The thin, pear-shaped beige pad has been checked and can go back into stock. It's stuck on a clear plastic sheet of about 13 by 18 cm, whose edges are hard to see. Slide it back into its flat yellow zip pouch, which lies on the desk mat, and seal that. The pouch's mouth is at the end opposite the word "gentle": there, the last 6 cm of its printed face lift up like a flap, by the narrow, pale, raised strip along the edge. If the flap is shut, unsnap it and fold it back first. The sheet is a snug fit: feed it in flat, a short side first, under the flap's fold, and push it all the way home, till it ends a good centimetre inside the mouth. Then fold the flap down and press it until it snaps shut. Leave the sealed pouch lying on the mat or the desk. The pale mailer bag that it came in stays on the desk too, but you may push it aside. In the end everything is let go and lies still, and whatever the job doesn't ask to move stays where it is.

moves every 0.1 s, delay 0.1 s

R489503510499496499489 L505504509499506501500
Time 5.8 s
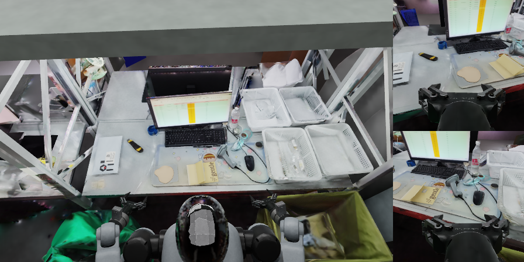C556 R577812353475559577595500531102e579771209 L410809352521556580597499476102e410765204

R478507519498492499489 L510509519499512501500
R478505520499492499491 L508509518499511501500
R478506520499492498486e537503525 L506511517498511502495e455493525
R475508522498491498488e543502531 L509512520498513502495e448490532
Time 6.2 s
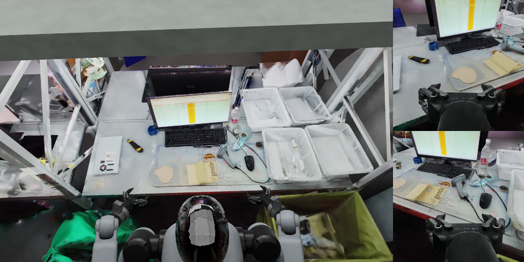C556 R569814360469561573592499540088e588775216 L414812359532557575592500460101e398766212

R477508517498491499492 L507511518499511502500
R478507518499492499486 L507512517499511501500
R475509521498491498488 L510512520498514501500
R478507519499492498491e534499537 L506510518498511502500e464489536
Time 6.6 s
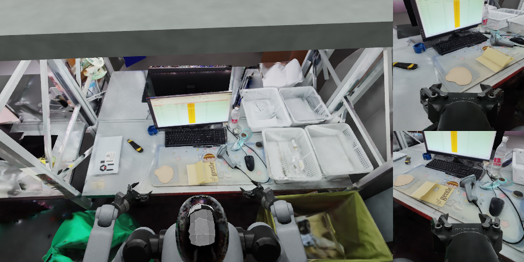C556 R559817368461564567586498552070e601776229 L418817367545560567583502444097e381763225

R478507519499492499486e534495539 L505511518499510502495e467486536
R475511519497490498488 L509514519499513501495
R479509518498492498492 L506512517498511501500
R480509519499492498486 L504513517498511502500
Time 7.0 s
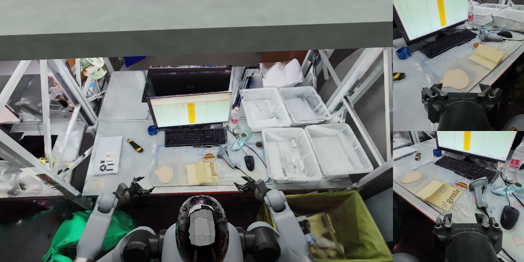C556 R551820375456566561580498560058e612776243 L422820373553561559573502432093e370759240

R475512520498491498488 L509514519498513502500
R480509518498492498492e522490545 L505513517499510502500
R480510517498492498487 L505514516499511501494
R477512520499491498488 L508516517498513501494
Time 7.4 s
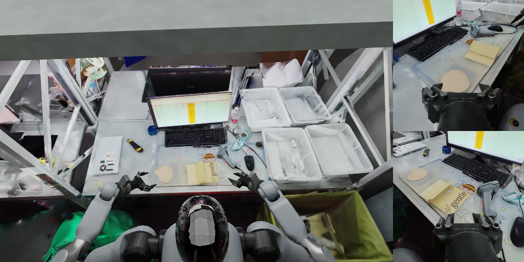C556 R541824383450568553572498570043e620775263 L427825380562563547559502419091e363756259

R480511517499492498491 L503513518498510502500
R479511517498493498486e502499541 L504514517498510502500
R475514518498491498488e499500545 L508516519499513502500
R481512516499492498492 L506513517499510501500
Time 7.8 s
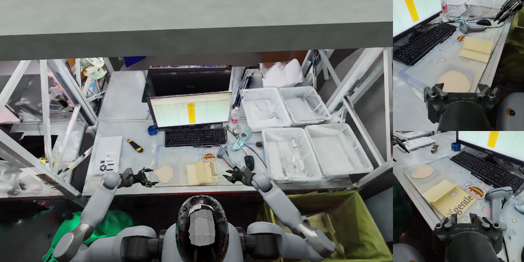C556 R533828389446570546564498577028e621776277 L429830386566566535545502411087e363760273

R478513516498492499486 L505514517499510501495
R474515517498491499488 L506517518498513502495
R478512515498493499492e491501535 L506515516498511501500
R478515513498493499487e491499534 L505516516499510501500
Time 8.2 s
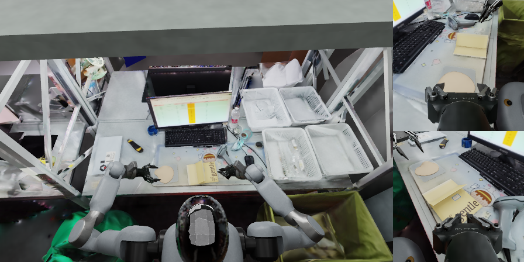C556 R522834395442573537553500585012e616778293 L433836393570568521527501404083e370769289

R479517513499492498488 L504519513499511502500
R479516511498493499494 L506516513499510501500
R488509507499496499500 L501510508499505501500e505496522
R491509505 L500509506e500493512
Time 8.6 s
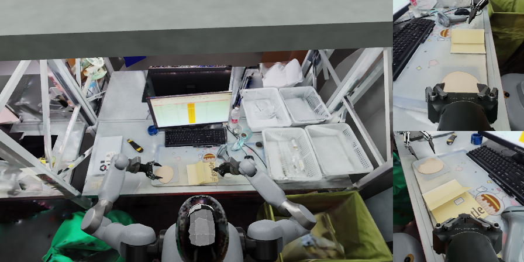C556 R516840399440574530545500589000e613779303 L436842397572569511514500401083e376773301

R490510503e496499509 L499511504
R489510502e497498509 L502510504
R493508503 L503508503
R493507502 L502506504
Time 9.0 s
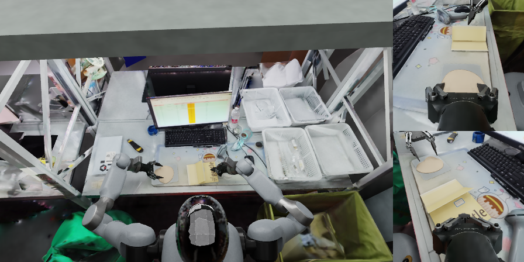C556 R512844400441575530545500589000e611779306 L436846399571570510514500401083e376772304

R494505502 L501505503e498494505
R495504502 L501505503e497493505
R495504502e501496507 L499505502
R495504501e501494508 L500504502
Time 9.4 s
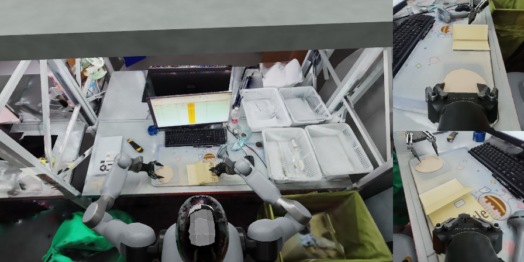C556 R510845401440574530545500589000e610780307 L437848400571570510514500401083e377771305

R497505501 L502504502
R499504501 L501503501
hold
Le497495502
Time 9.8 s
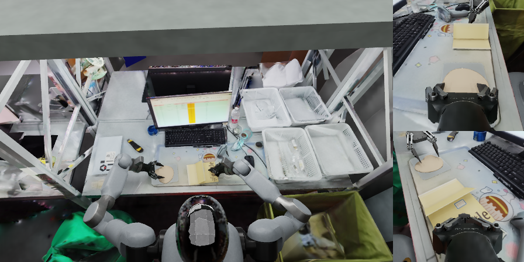C556 R509847401440575530545500589000e610779309 L437849400571570510514500401083e377771306

Le497495502
hold
hold
hold
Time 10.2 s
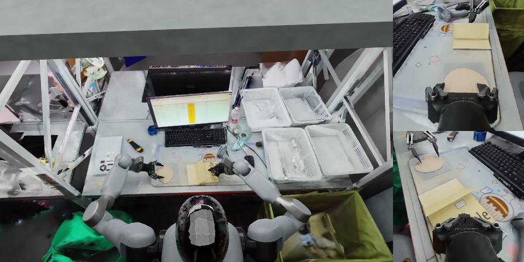C556 R509847401440575530545500589000e610779309 L437849400571570510514500401083e376770306

hold
hold
hold
hold
R494501498501496503500 L499502499
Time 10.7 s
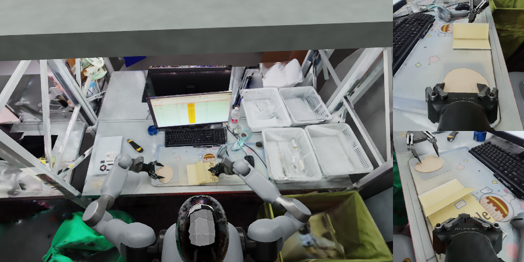C556 R509847401440575530545500589000e609779309 L437849400571570510514500401083e376770306

R488503496502492506500 L499504497
R487507493502491506500 L499506496
R488507493502491506500 L499507495
R488506495501495504500 L500506497
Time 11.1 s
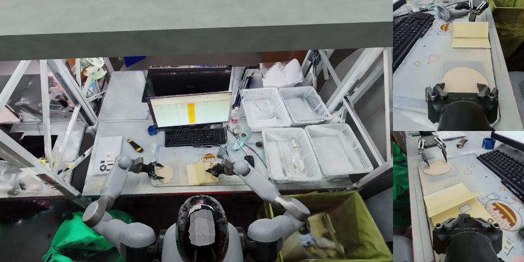C556 R504847400432568526535500594000e609779310 L437850399571570511514501401083e376770306

R490505498 L500505498
R487503497 L501504499e498496502
R488504497 L501504499e498495502
R492503497 L499503499
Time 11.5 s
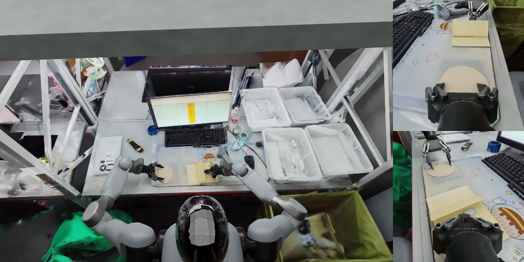C556 R499849399429567524532500595000e606781311 L437852399571569510514500401083e376770306

R498505497 L499503499
R502507497e501497502 L499504499
R502508497e502497502 L499504499
R504509496 L499505499
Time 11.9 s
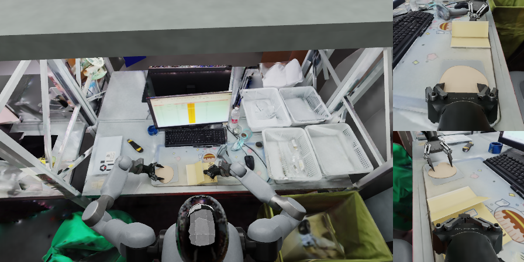C556 R497850399429566525532499595000e606781311 L437852399571569511514501401083e376769306

R505511496 L499505499
R505512495 L499506498
R506512495 L499506498
R506511495 L498506498
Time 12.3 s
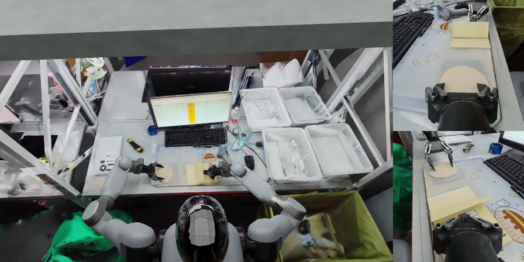C556 R497850399428565525532499595000e606781311 L437852399572569511514501401083e376769307

R506511495498500498500 L498506498e499497502
R505511495498500498500 L498506498e498497502
R505511495498500498500 L498506497
R506511495498500498500 L498506497
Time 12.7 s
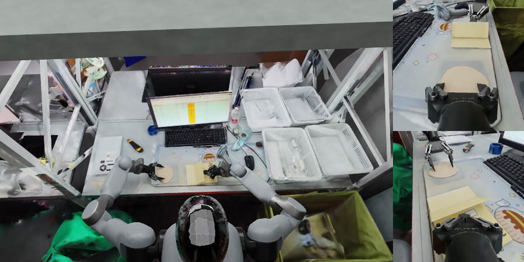C556 R497850399428565525532499595000e606781311 L438852399572569511514501401083e376768307

R506511495498500498500 L498506497
R505511495498500498500 L498506497
R505511495498501498500 L498506497
R506511495498501498500 L498506497
R506511495 L498506497
R506511495 L498506497
R506511495 L498506497
R506511495 L498506497
R504504498498497500500 L504506494
R502498500499494502500 L510506491
R502497500500490505500 L515506488499502501500
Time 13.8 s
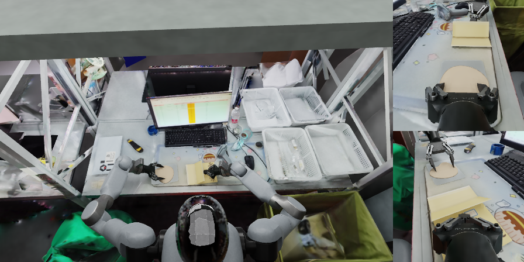C556 R497849399426564521528500596000e605780313 L439852399571569512515502401083e375768306

R502496499501486507500 L516506485498503500500
R501498501501486508500 L515506486
R499501502501486508500 L516506486498502501500
R496504501500492505500 L516506485
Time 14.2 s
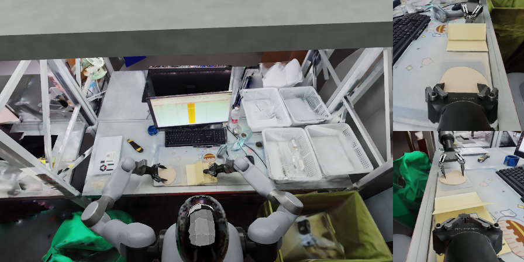C556 R497848397417555508509500600000e603779318 L444852396572569510513501401083e375769305

R494504503 L516506485499502501500
R495503499 L509500488
R498504499 L504494492
R502507499 L486491495499501499500
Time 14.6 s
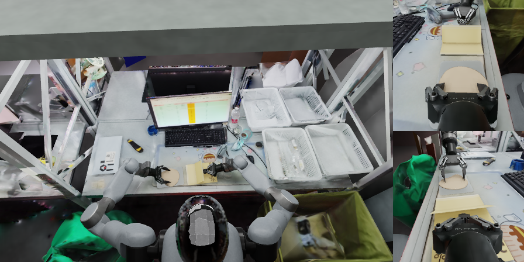C556 R495849398415553504505500600000e599780321 L448852392571570508511500401083e374768303

R502508497 L472489496500501497500
R502508496 L471494499
R503509495 L473499499500499498500
R504511495 L476500497500500496500
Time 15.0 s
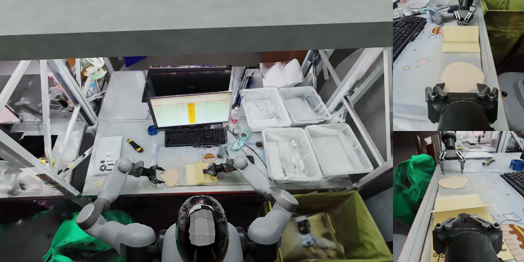C556 R495850398415552505505499600000e599781320 L439848391574567508510500400083e371766302

R505512494 L471502498
R505511494 L482501499
R504511494 L487501499500499499500
R504511494 L488501498
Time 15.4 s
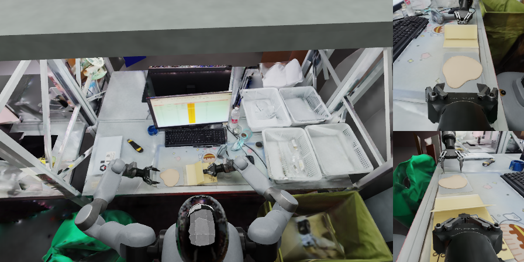C556 R495850398414552505505498600000e599781320 L431848391575565508511500401083e371765301

R504511494 L486503498500500499500
R504510494 L489502499
R504510494 L491502500
R504510494 L494501500
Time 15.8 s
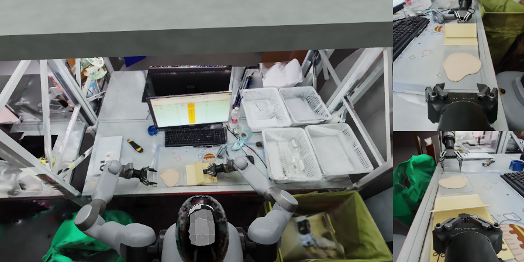C556 R495850398414552505505498600000e599781320 L426849390576564508511500401083e371765301

R504510494 L495501500e498494504
R504510494 L495500500500500499500e498493504
R504510494 L493502499
R504510494 L494502498
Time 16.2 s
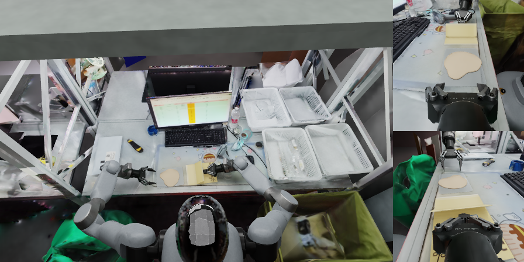C556 R495850398414552505505498600000e599781320 L424850390577564509511501401083e370764302

R504510494 L497501499
R504510494
R504510494
R504510494
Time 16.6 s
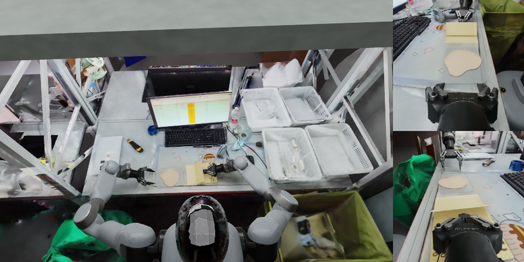C556 R495850398414552505505498600000e599781320 L422850390576564509511500401083e370763302

R504510494 L501500499
R504510494
R504510494
R504510494
R504510494
R504510494
R504510494
R504510494
R504510494
R504510494 L499504499
R504510494 L498508498500499501500
R504510494 L499510498
R504510494 L501510498
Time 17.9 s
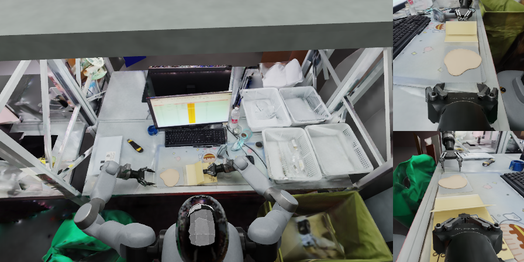C556 R495850398414552505505498600000e599781320 L423852390576564509511500401083e371764302

R504510494 L505506500
R504510494 L507505500
R504510494 L511504499499498498500
R504510494 L514504496499496497500e497498495
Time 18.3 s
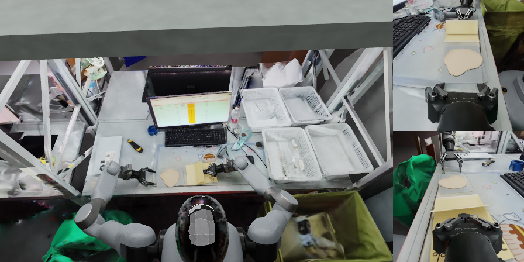C556 R495850398414552505505498600000e599781320 L425852391577563510513501401083e371765302

R504510494 L513504498499499497500e502501503
R504510494 L512504500500505497500
R504510494 L511504502500504497500
R504510494 L506505502
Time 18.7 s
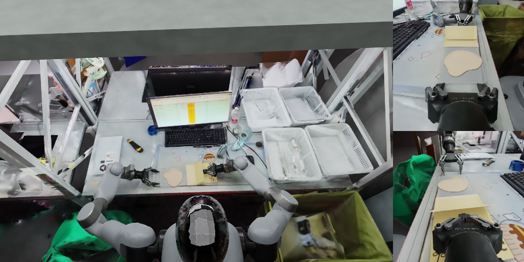C556 R495850398414552505505498600000e599781320 L430852391580559509511501401083e372766304

R504510494 L508505500
R504510494 L511504500
R504511494 L511504499
R504511494 L512504498
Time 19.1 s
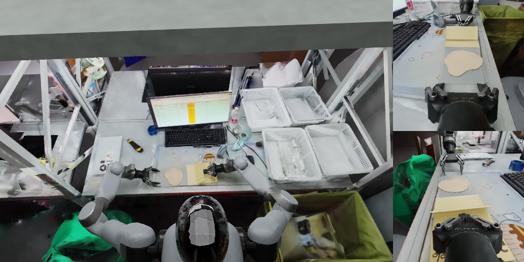C556 R495850398414552505505498600000e599781320 L431852392580559509511500401084e373766305

R504510494 L513504498e500498503
R504510494 L512504498e500497503
R504510494 L506505497
R504510494 L505504498
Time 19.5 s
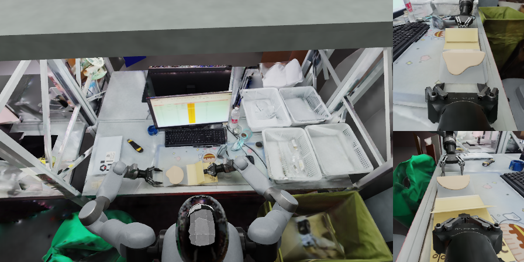C556 R495850398414552505505498600000e599781320 L435852392581558509511501401084e373766305

R504510494 L505504498
R504510494 L503505497
R504510494 L501505497
R504510494 L501504497
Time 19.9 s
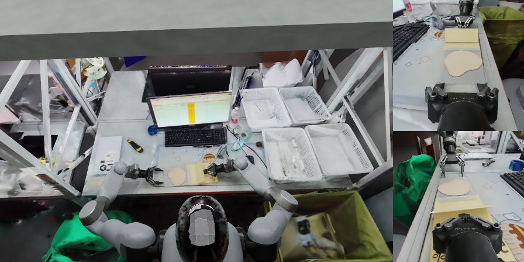C556 R495850398414552505505498600000e599781320 L437852392581558509511501401083e373766306

R504510494 L501504497
R504510494 L500505497
R504510494 L499504498
R504510494 L500504498
R504510494 L500504497
R504510494 L499504497
R504510494 L499504498
R504510494 L499504498
R504510494 L499504498
R504510494 L499504498
R504510494 L506503498
R504510494 L514501499499499501500
R504510494 L518501499
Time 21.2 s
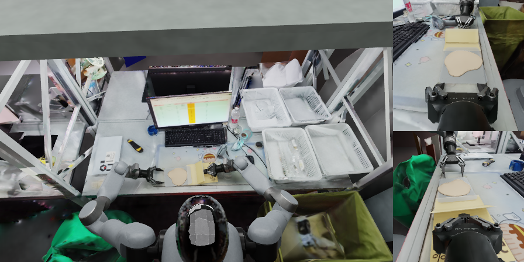C556 R495850398414552505505498600000e599781320 L438852393580559510512500401083e373766306

R504510494 L517501498
R504510494 L515501499
R504510494 L516501500
R504510494 L516501500
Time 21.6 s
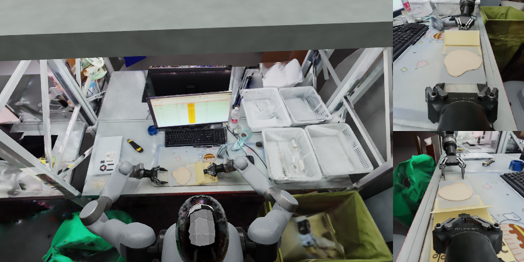C556 R495850398414552505505498600000e599781320 L445852393580559510512500401083e374766306

R504510494 L516501500
R504510494 L515502500
R504510494 L519501501
R504511494 L523501501
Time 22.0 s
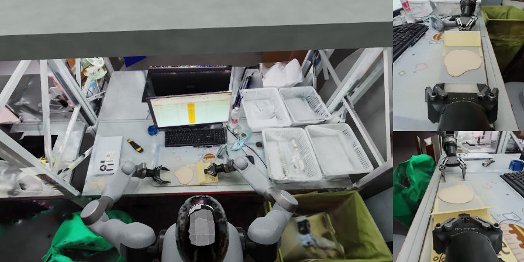C556 R495850398414552505505498600000e599781320 L451852394580559510512500401084e375767306

R504511494 L517501501
R504510494 L514501501
R504510494 L515501501500501500500
R504510494 L515500501
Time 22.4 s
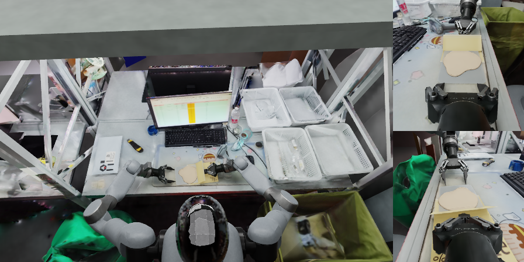C556 R495850398414551505505498600000e599781320 L457852395580559509511500401083e377769308

R504510494 L515500501
R504510494 L515500501e507508501
R504510494 L514500501e507508501
R504510494 L510500500
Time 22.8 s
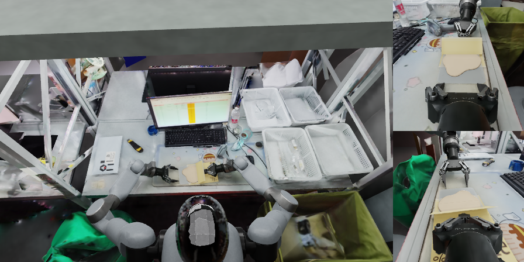C556 R495850398414551505505498600000e599781320 L463852395580559509511500401083e378771309

R504510494 L507500501
R504510494 L507500501
R504510494 L508500501
R504510494 L508500500
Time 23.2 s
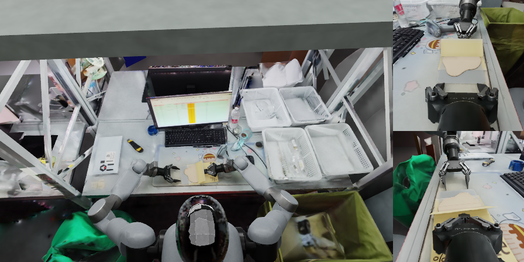C556 R495850398414551505505498600000e599781320 L465852395580559509511500401083e379772309

R504510494 L507500500
R504510494 L502499499
R504510494 L498498499
R504510494 L498498499
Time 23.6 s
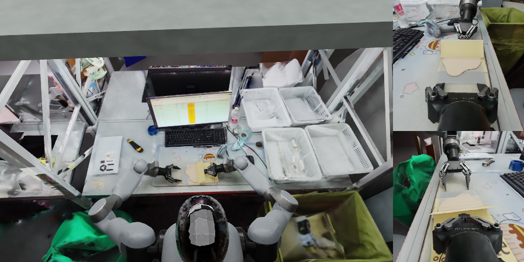C556 R495850398414551505505498600000e599781320 L466852395580559509511500401083e380772309

R504510494 L498498499
R504510494 L499498500
R504510494 L499498501
R504510494 L499498501
R504510494 L499498501
R504510494 L499498501
R504510494 L500498501
R504510494
R504510494
R504510494
R504510494
R504510494
R504510494
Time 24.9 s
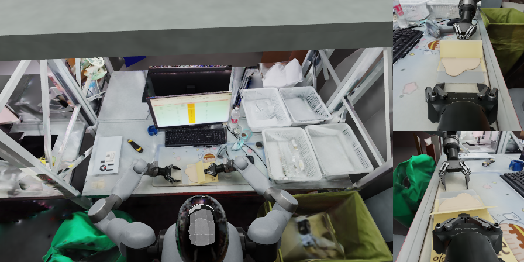C556 R495850398414551505505498600000e599781320 L466852395580559509511500401083e380772309

R504510494 L504500501
R504510494 L508501501
R504510494 L513501501
R504510494 L515501501
R504510494 L518501501
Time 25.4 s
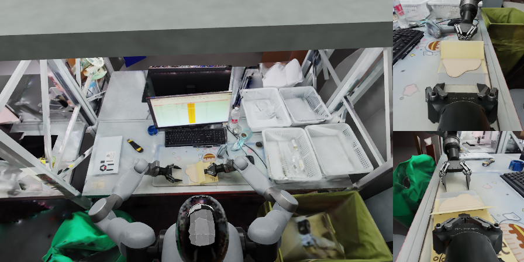C556 R495850398414551505505498600000e599781320 L469851396580559510512500401083e381773310

R504510494 L517501499
R504510494 L511502500
R504510494 L510502499
R504510494 L510502499
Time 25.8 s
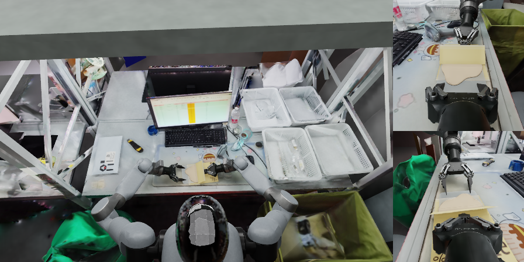C556 R495850398414551505505498600000e599781320 L475851397580559509511500401083e382774311

R504510494 L510502500
R504510494 L510503500
R504510494 L509503499
R504510494 L505503499
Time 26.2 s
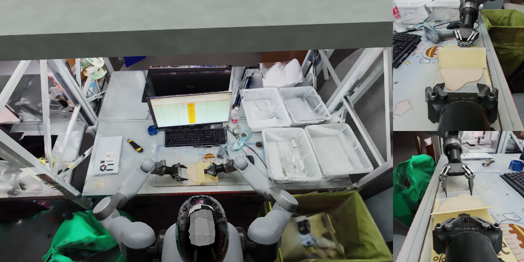C556 R495850398414551505505498600000e599781320 L478851397581559509511500401083e384775312

R504510494 L505503499
R504510494 L506503499
R504510494 L505503499
R504510494 L505503499
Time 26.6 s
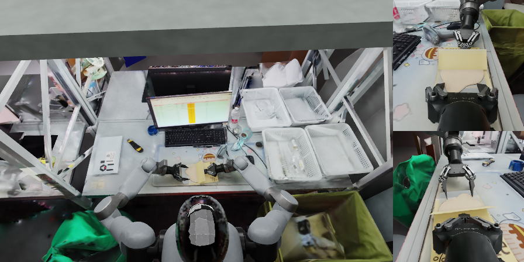C556 R495850398414551505505498600000e599781320 L480851397581559509511500401083e385775313

R504510494 L505504499
R504510494 L504504499
R504510494 L502503498
R504510494 L500503498
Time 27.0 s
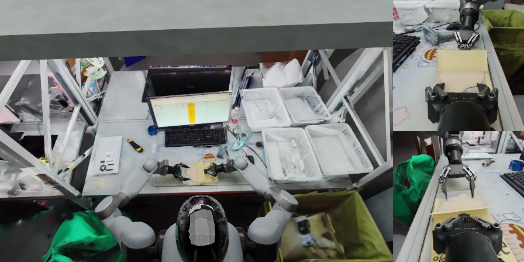C556 R495850398414551505505498600000e599781320 L482851397581558509511500401083e385776313

R504510494 L500503498
R504510494 L500504499
R504510494 L499504499
R504510494 L499503498
R504510494 L499503498
R504510494 L499503499
R504510494 L499503499
R504510494 L499503499
R504510494 L499502499
R504510494 L499502499
R504510494 L499502499
R504510494 L499502499
R504510494 L499502499
R504510494 L498498499
R504510494 L496494499
R504510494 L482495498
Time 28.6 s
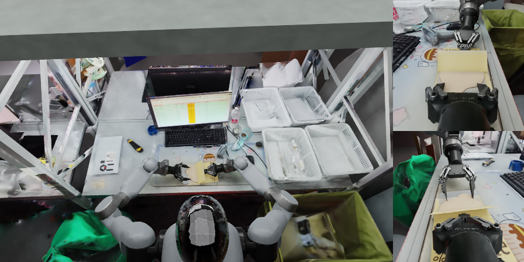C556 R495850398414551505505498600000e599781320 L481851397580559509511500401083e385775313

R504510494 L470496497
R504510494 L464497498
R504510494 L464497499
R504510494 L477499500
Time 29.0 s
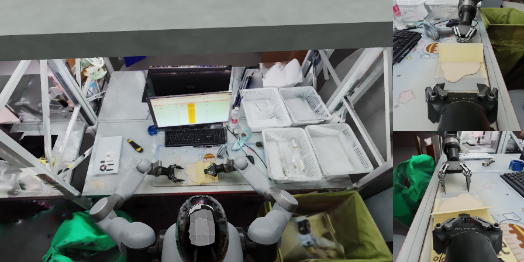C556 R495850398414551505505498600000e599781320 L470851395580560508510500401083e381773310

R504510494 L488501502
R504510494 L500500502
R504510494 L502500502
R504510494 L506500502
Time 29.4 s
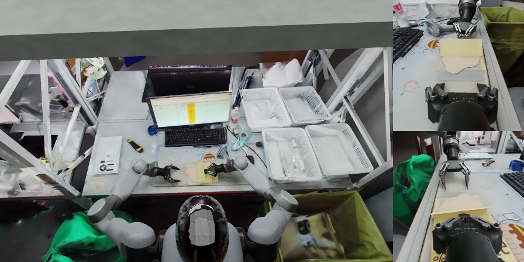C556 R495850398414551505505498600000e599781320 L465852395580559509511500401083e380772309

R504510494 L509500502e505507499
R504510494 L512500502e506508500
R504510494 L513500501
R504510494 L514500501
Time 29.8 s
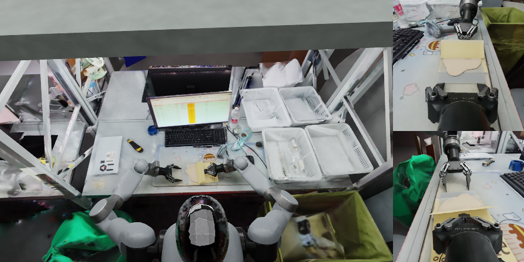C556 R495850398414551505505498600000e599781320 L468852396580559509511500401083e381774309

R504510494 L516500500
R504510494 L515500500
R504510494 L513500500
R504510494 L500500500
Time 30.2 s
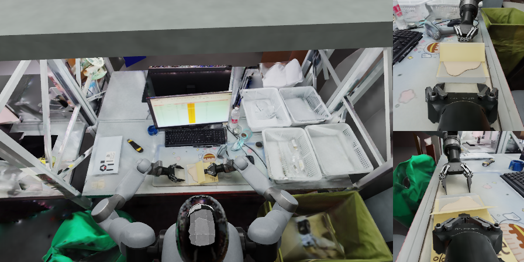C556 R495850398414551505505499600000e599781320 L472852397580559509511500401083e382775310

R504510494 L500500500
R504510494 L497500500
R504510494
R504510494
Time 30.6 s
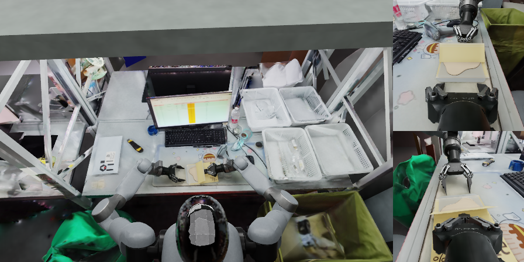C556 R495850398414551505505499600000e599781320 L472852396580559509511500401083e383775310

R504510494
R504510494 L500499501500499500500
R504510494 L502499501
R504510494 L505499501
R504510494 L507499501
R504510494 L509499501
R504510494 L510499501
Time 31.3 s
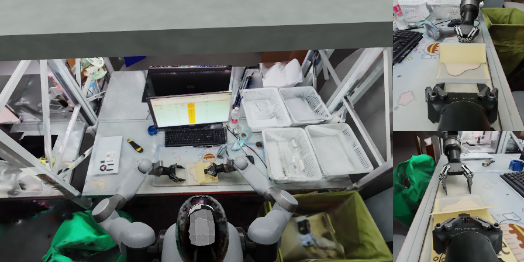C556 R495850398414551505505499600000e599781320 L474852397580559510512500401083e383775311

R504510494 L511499500
R504510494 L511499500
R504510494 L511499500
R504510494 L511499500
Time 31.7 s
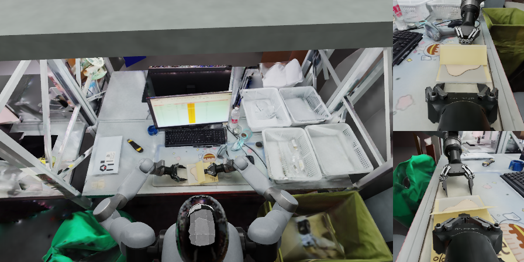C556 R495850398414551505505499600000e599781320 L476852397580559510512500401083e384776311

R504510494 L510499499
R504510494 L511499499
R504510494 L513499500
R504510493 L515499500
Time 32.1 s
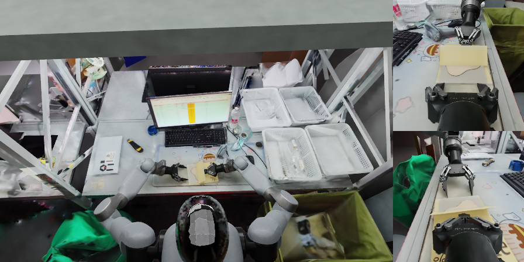C556 R495850398414551505505498600000e599781320 L477852398580560510512500401084e385776312

R504511493 L513499499
R504510493 L510499498
R504510493 L508499497
R504510493 L508499497
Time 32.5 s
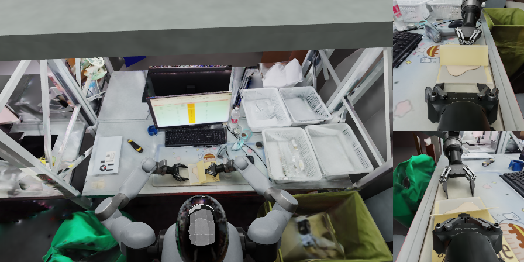C556 R495850398414551505505499600000e599781320 L479852398580560510512500401084e385776312

R503510493 L508499497
R503510493 L508499497
R503510493 L508499497
R503510493 L508499497
R504510493 L508499497
R504510493 L508499497
R503510493 L508499497
R503510493 L508499497
R503510493 L508499497
R503510493 L508499497
R504510493 L505500497
R504510493 L502500497
R503510493 L500500497
R503510493 L498500497500500500500
R503510493 L495500497
R503510493 L496500498
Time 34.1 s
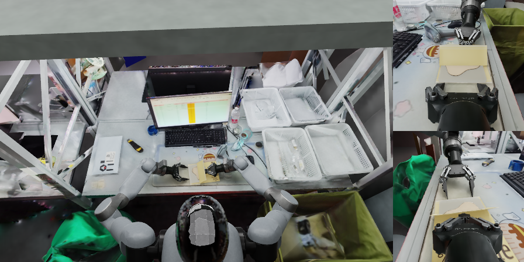C556 R495850398414551505505499600000e599781320 L478852398580559510512501401083e385776312

R504510493 L498499499
R504510493 L498498500
R503510493 L499498500
R503510493
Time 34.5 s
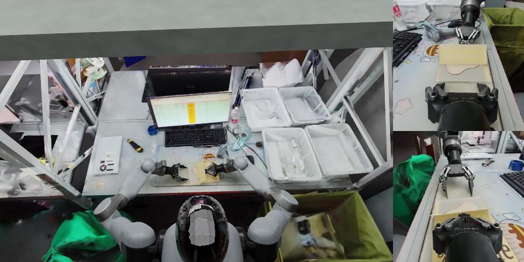C556 R495850398414551505505499600000e599781320 L477852397580559510512500401083e384776311

R503510493
R503510493
R504510493
R504510493
R503510493
R503510493
R503510493
R503510493
R504510493
R504510493
R503510493
R503510493 L502499500
R503510493 L503499501
R503510493 L505499501
R504510493 L506499501
R504510493 L507500501
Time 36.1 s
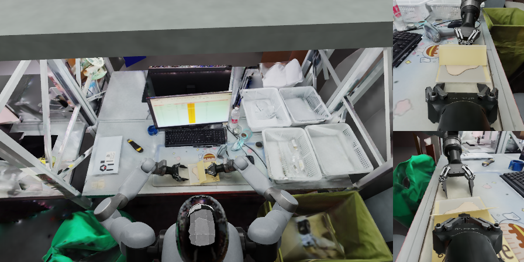C556 R495850398414551505505499600000e599781320 L478852397580559510512500401083e385776312

R503510493 L507501501
R503510493 L508501501
R503510493 L508502501
R503510493 L506502500
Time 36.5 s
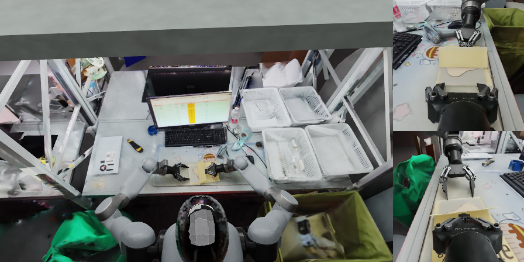C556 R495850398414551505505499600000e599781320 L481851398580559510512500401083e386777312

R504510493 L506502499
R504510493 L506503500
R503510493 L506502499
R503510493 L503502499
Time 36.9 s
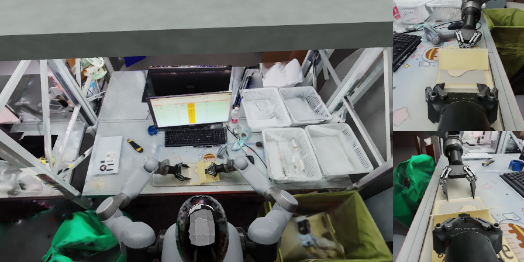C556 R495850398414551505505499600000e599781320 L482851398580559510512500401083e386777313

R503510493 L502502499
R504510493 L502502499
R504510493 L502502499
R503510493 L502502499
R503510493 L501502499
R503510493 L501502499
R503510493 L501502499
R504510493 L501502499
R504510493 L501502499
R503510493 L501502499
R503510493 L501502499
R503510493 L501502499
R506501497 L501502499
R509491501 L501502499
R513478503 L501502499
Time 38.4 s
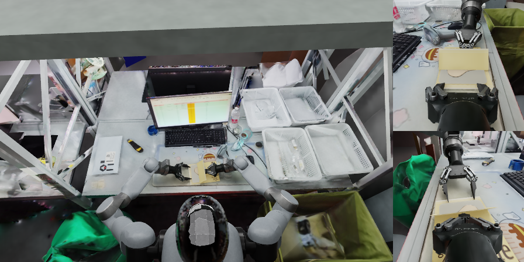C556 R496849398415553504505500600000e600780320 L483851399580559510512501401083e387777313

R513467505 L499502499
R509472504 L499502499
R491480499 L499502499
R475483496 L499502499
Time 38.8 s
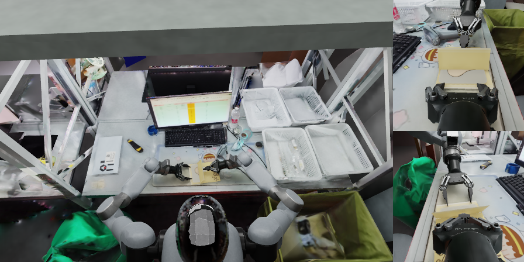C556 R499840399416554504506501600000e603777320 L483851399580559510512501401083e386777313

R476485496 L499502499
R476496496e489509501 L486495495
R475508496e484513501 L474488491
R471509495 L469484492
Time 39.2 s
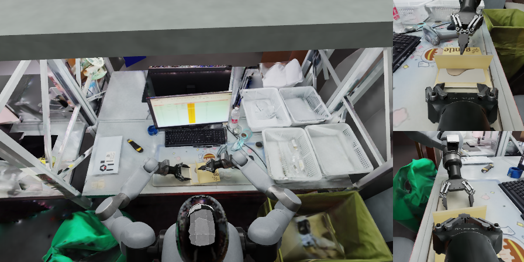C556 R488838398416553504505500600000e600779321 L478851396579560510512500401083e384775311

R479516496 L475477493
R485524497 L476474490
R487527496 L476476490
R492520497 L477476490
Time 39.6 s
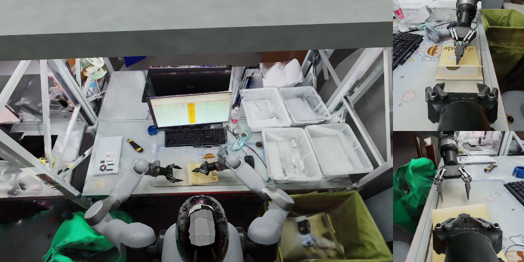C556 R481845397415553504505500600000e594783322 L466843392579560510513500401083e375769305

R498513498 L478475489
R501511499 L478477490e486489483
R501508499 L489483494e493496488
R500505498 L492486495
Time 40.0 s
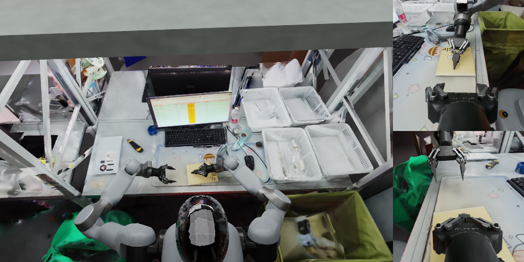C556 R480849397415553504505500600000e592784323 L458837388579560510513500401083e370764299

R501505498 L490486495
R502506498 L488486496
R502506497 L493487497
R502507497 L495489498
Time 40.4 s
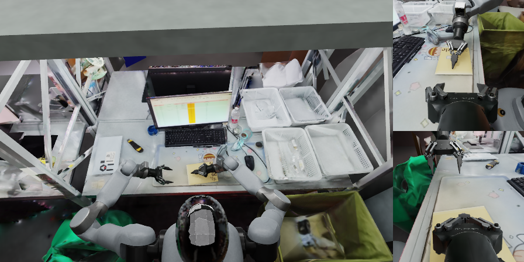C556 R480849397415552504505499600000e592785322 L454834386579560510513500401083e367762296

R502507497 L496490498
R503507497 L496491499
R503507497 L496491499
R503508497 L497491499
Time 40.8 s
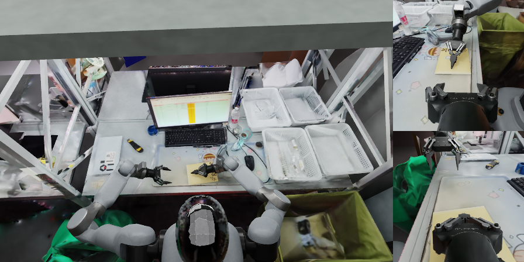C556 R480850397415552504505499600000e592785322 L452832385579560510512500401083e366760295

R503508496 L497491499
R503508496 L498491500
R503508496 L499493501
R503508496 L500494501
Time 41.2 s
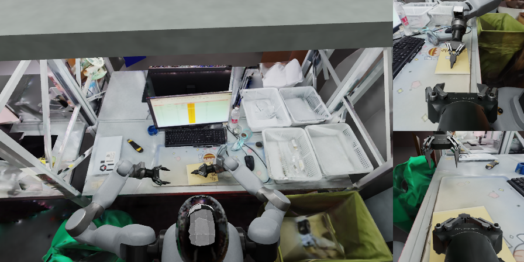C556 R480850397415552504505499600000e591785322 L451831384579560510513500401083e365759294

R503508496 L501495501
R503508496 L501495502
R503508496 L501495502
R503508496 L501495502
R503508496 L501496501
R503508496 L501497501
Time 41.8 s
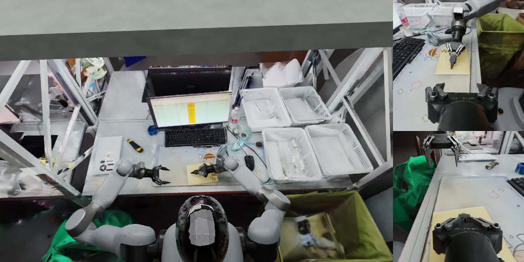C556 R480850397415552504505499600000e591785322 L451830384580560510512500401083e365759294

R503508496 L500498501
R503508496
R503508496
R503508496
R503508496
R510490496499500499514
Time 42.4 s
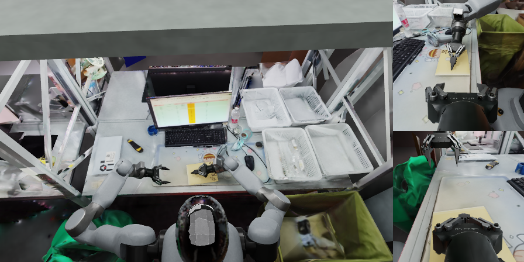C556 R480850397415552504505499600000e593784322 L451829384580559510512500401083e365759294

R517471495499500499513
R530464494500500499523
R535464494501500500515
R537475493500500500522
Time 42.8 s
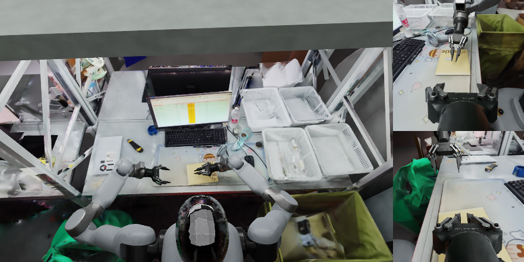C556 R490838395415553504505500600023e601780319 L451829384580559510512500401083e365759294

R534483493500500500515
R528487494500500500509e516495485
R517492496e508499489
R514494496500500500513
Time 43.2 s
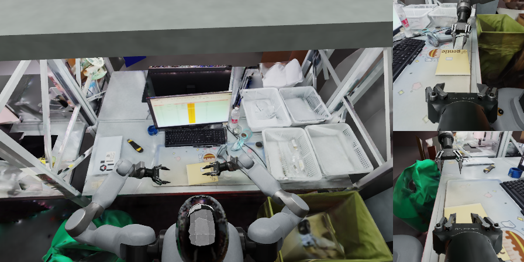C556 R501833393415553504505500600037e609777314 L451829384580559510512500401083e365759294

R515495495500500500513
R517495497500500500509
R513496497
R510497497
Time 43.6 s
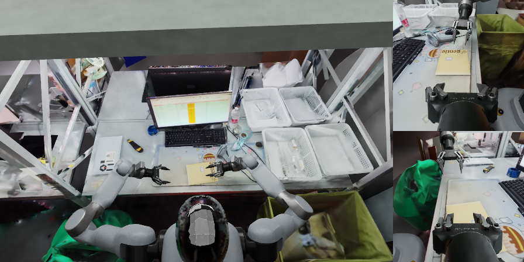C556 R506831391415553504505500600049e611775311 L451829384580559510512500401083e365759294

R508497497
R507498498
R507498498
R507498498
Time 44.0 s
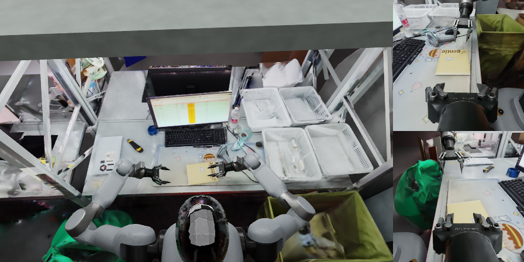C556 R508831391415553504505500600049e613774310 L451829384580559510512500401083e365759294

R507497498
R505497498
R503499499
R502499499
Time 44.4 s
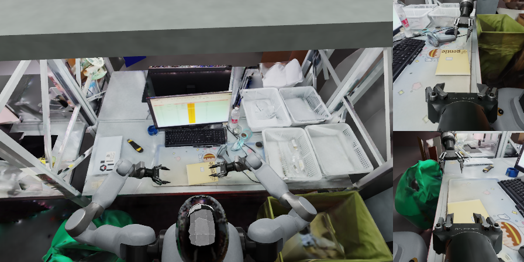C556 R510830391415553504505500600049e614774309 L451829384580559510512500401083e365759294

R502499499
hold
hold
hold
hold
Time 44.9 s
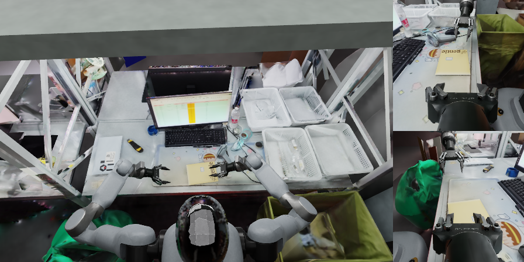C556 R510830390415553504505500600049e614773309 L451829384580559510512500401083e365759294

hold
hold
hold
hold
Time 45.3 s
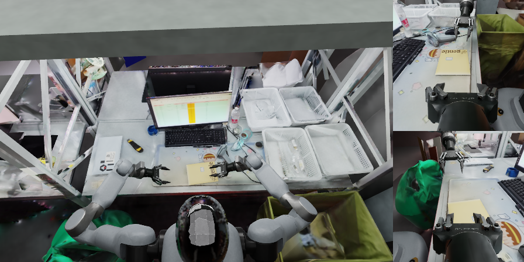C556 R511830390415553504505500600049e614773309 L451829384580559510512500401083e365759294

hold
hold
hold
hold
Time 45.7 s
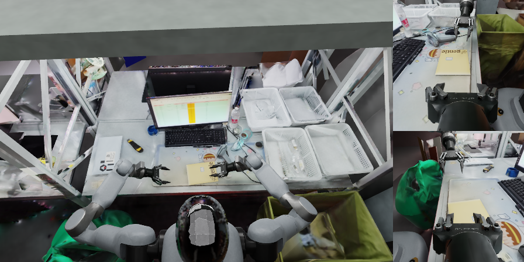C556 R511830390415553504505500600049e614773309 L451829384580559510512500401083e365759294

hold
hold
hold
hold
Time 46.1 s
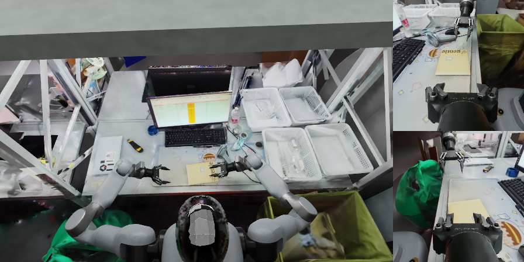C556 R511830390415553504505500600049e614773309 L451829384580559510512500401083e365759294

done
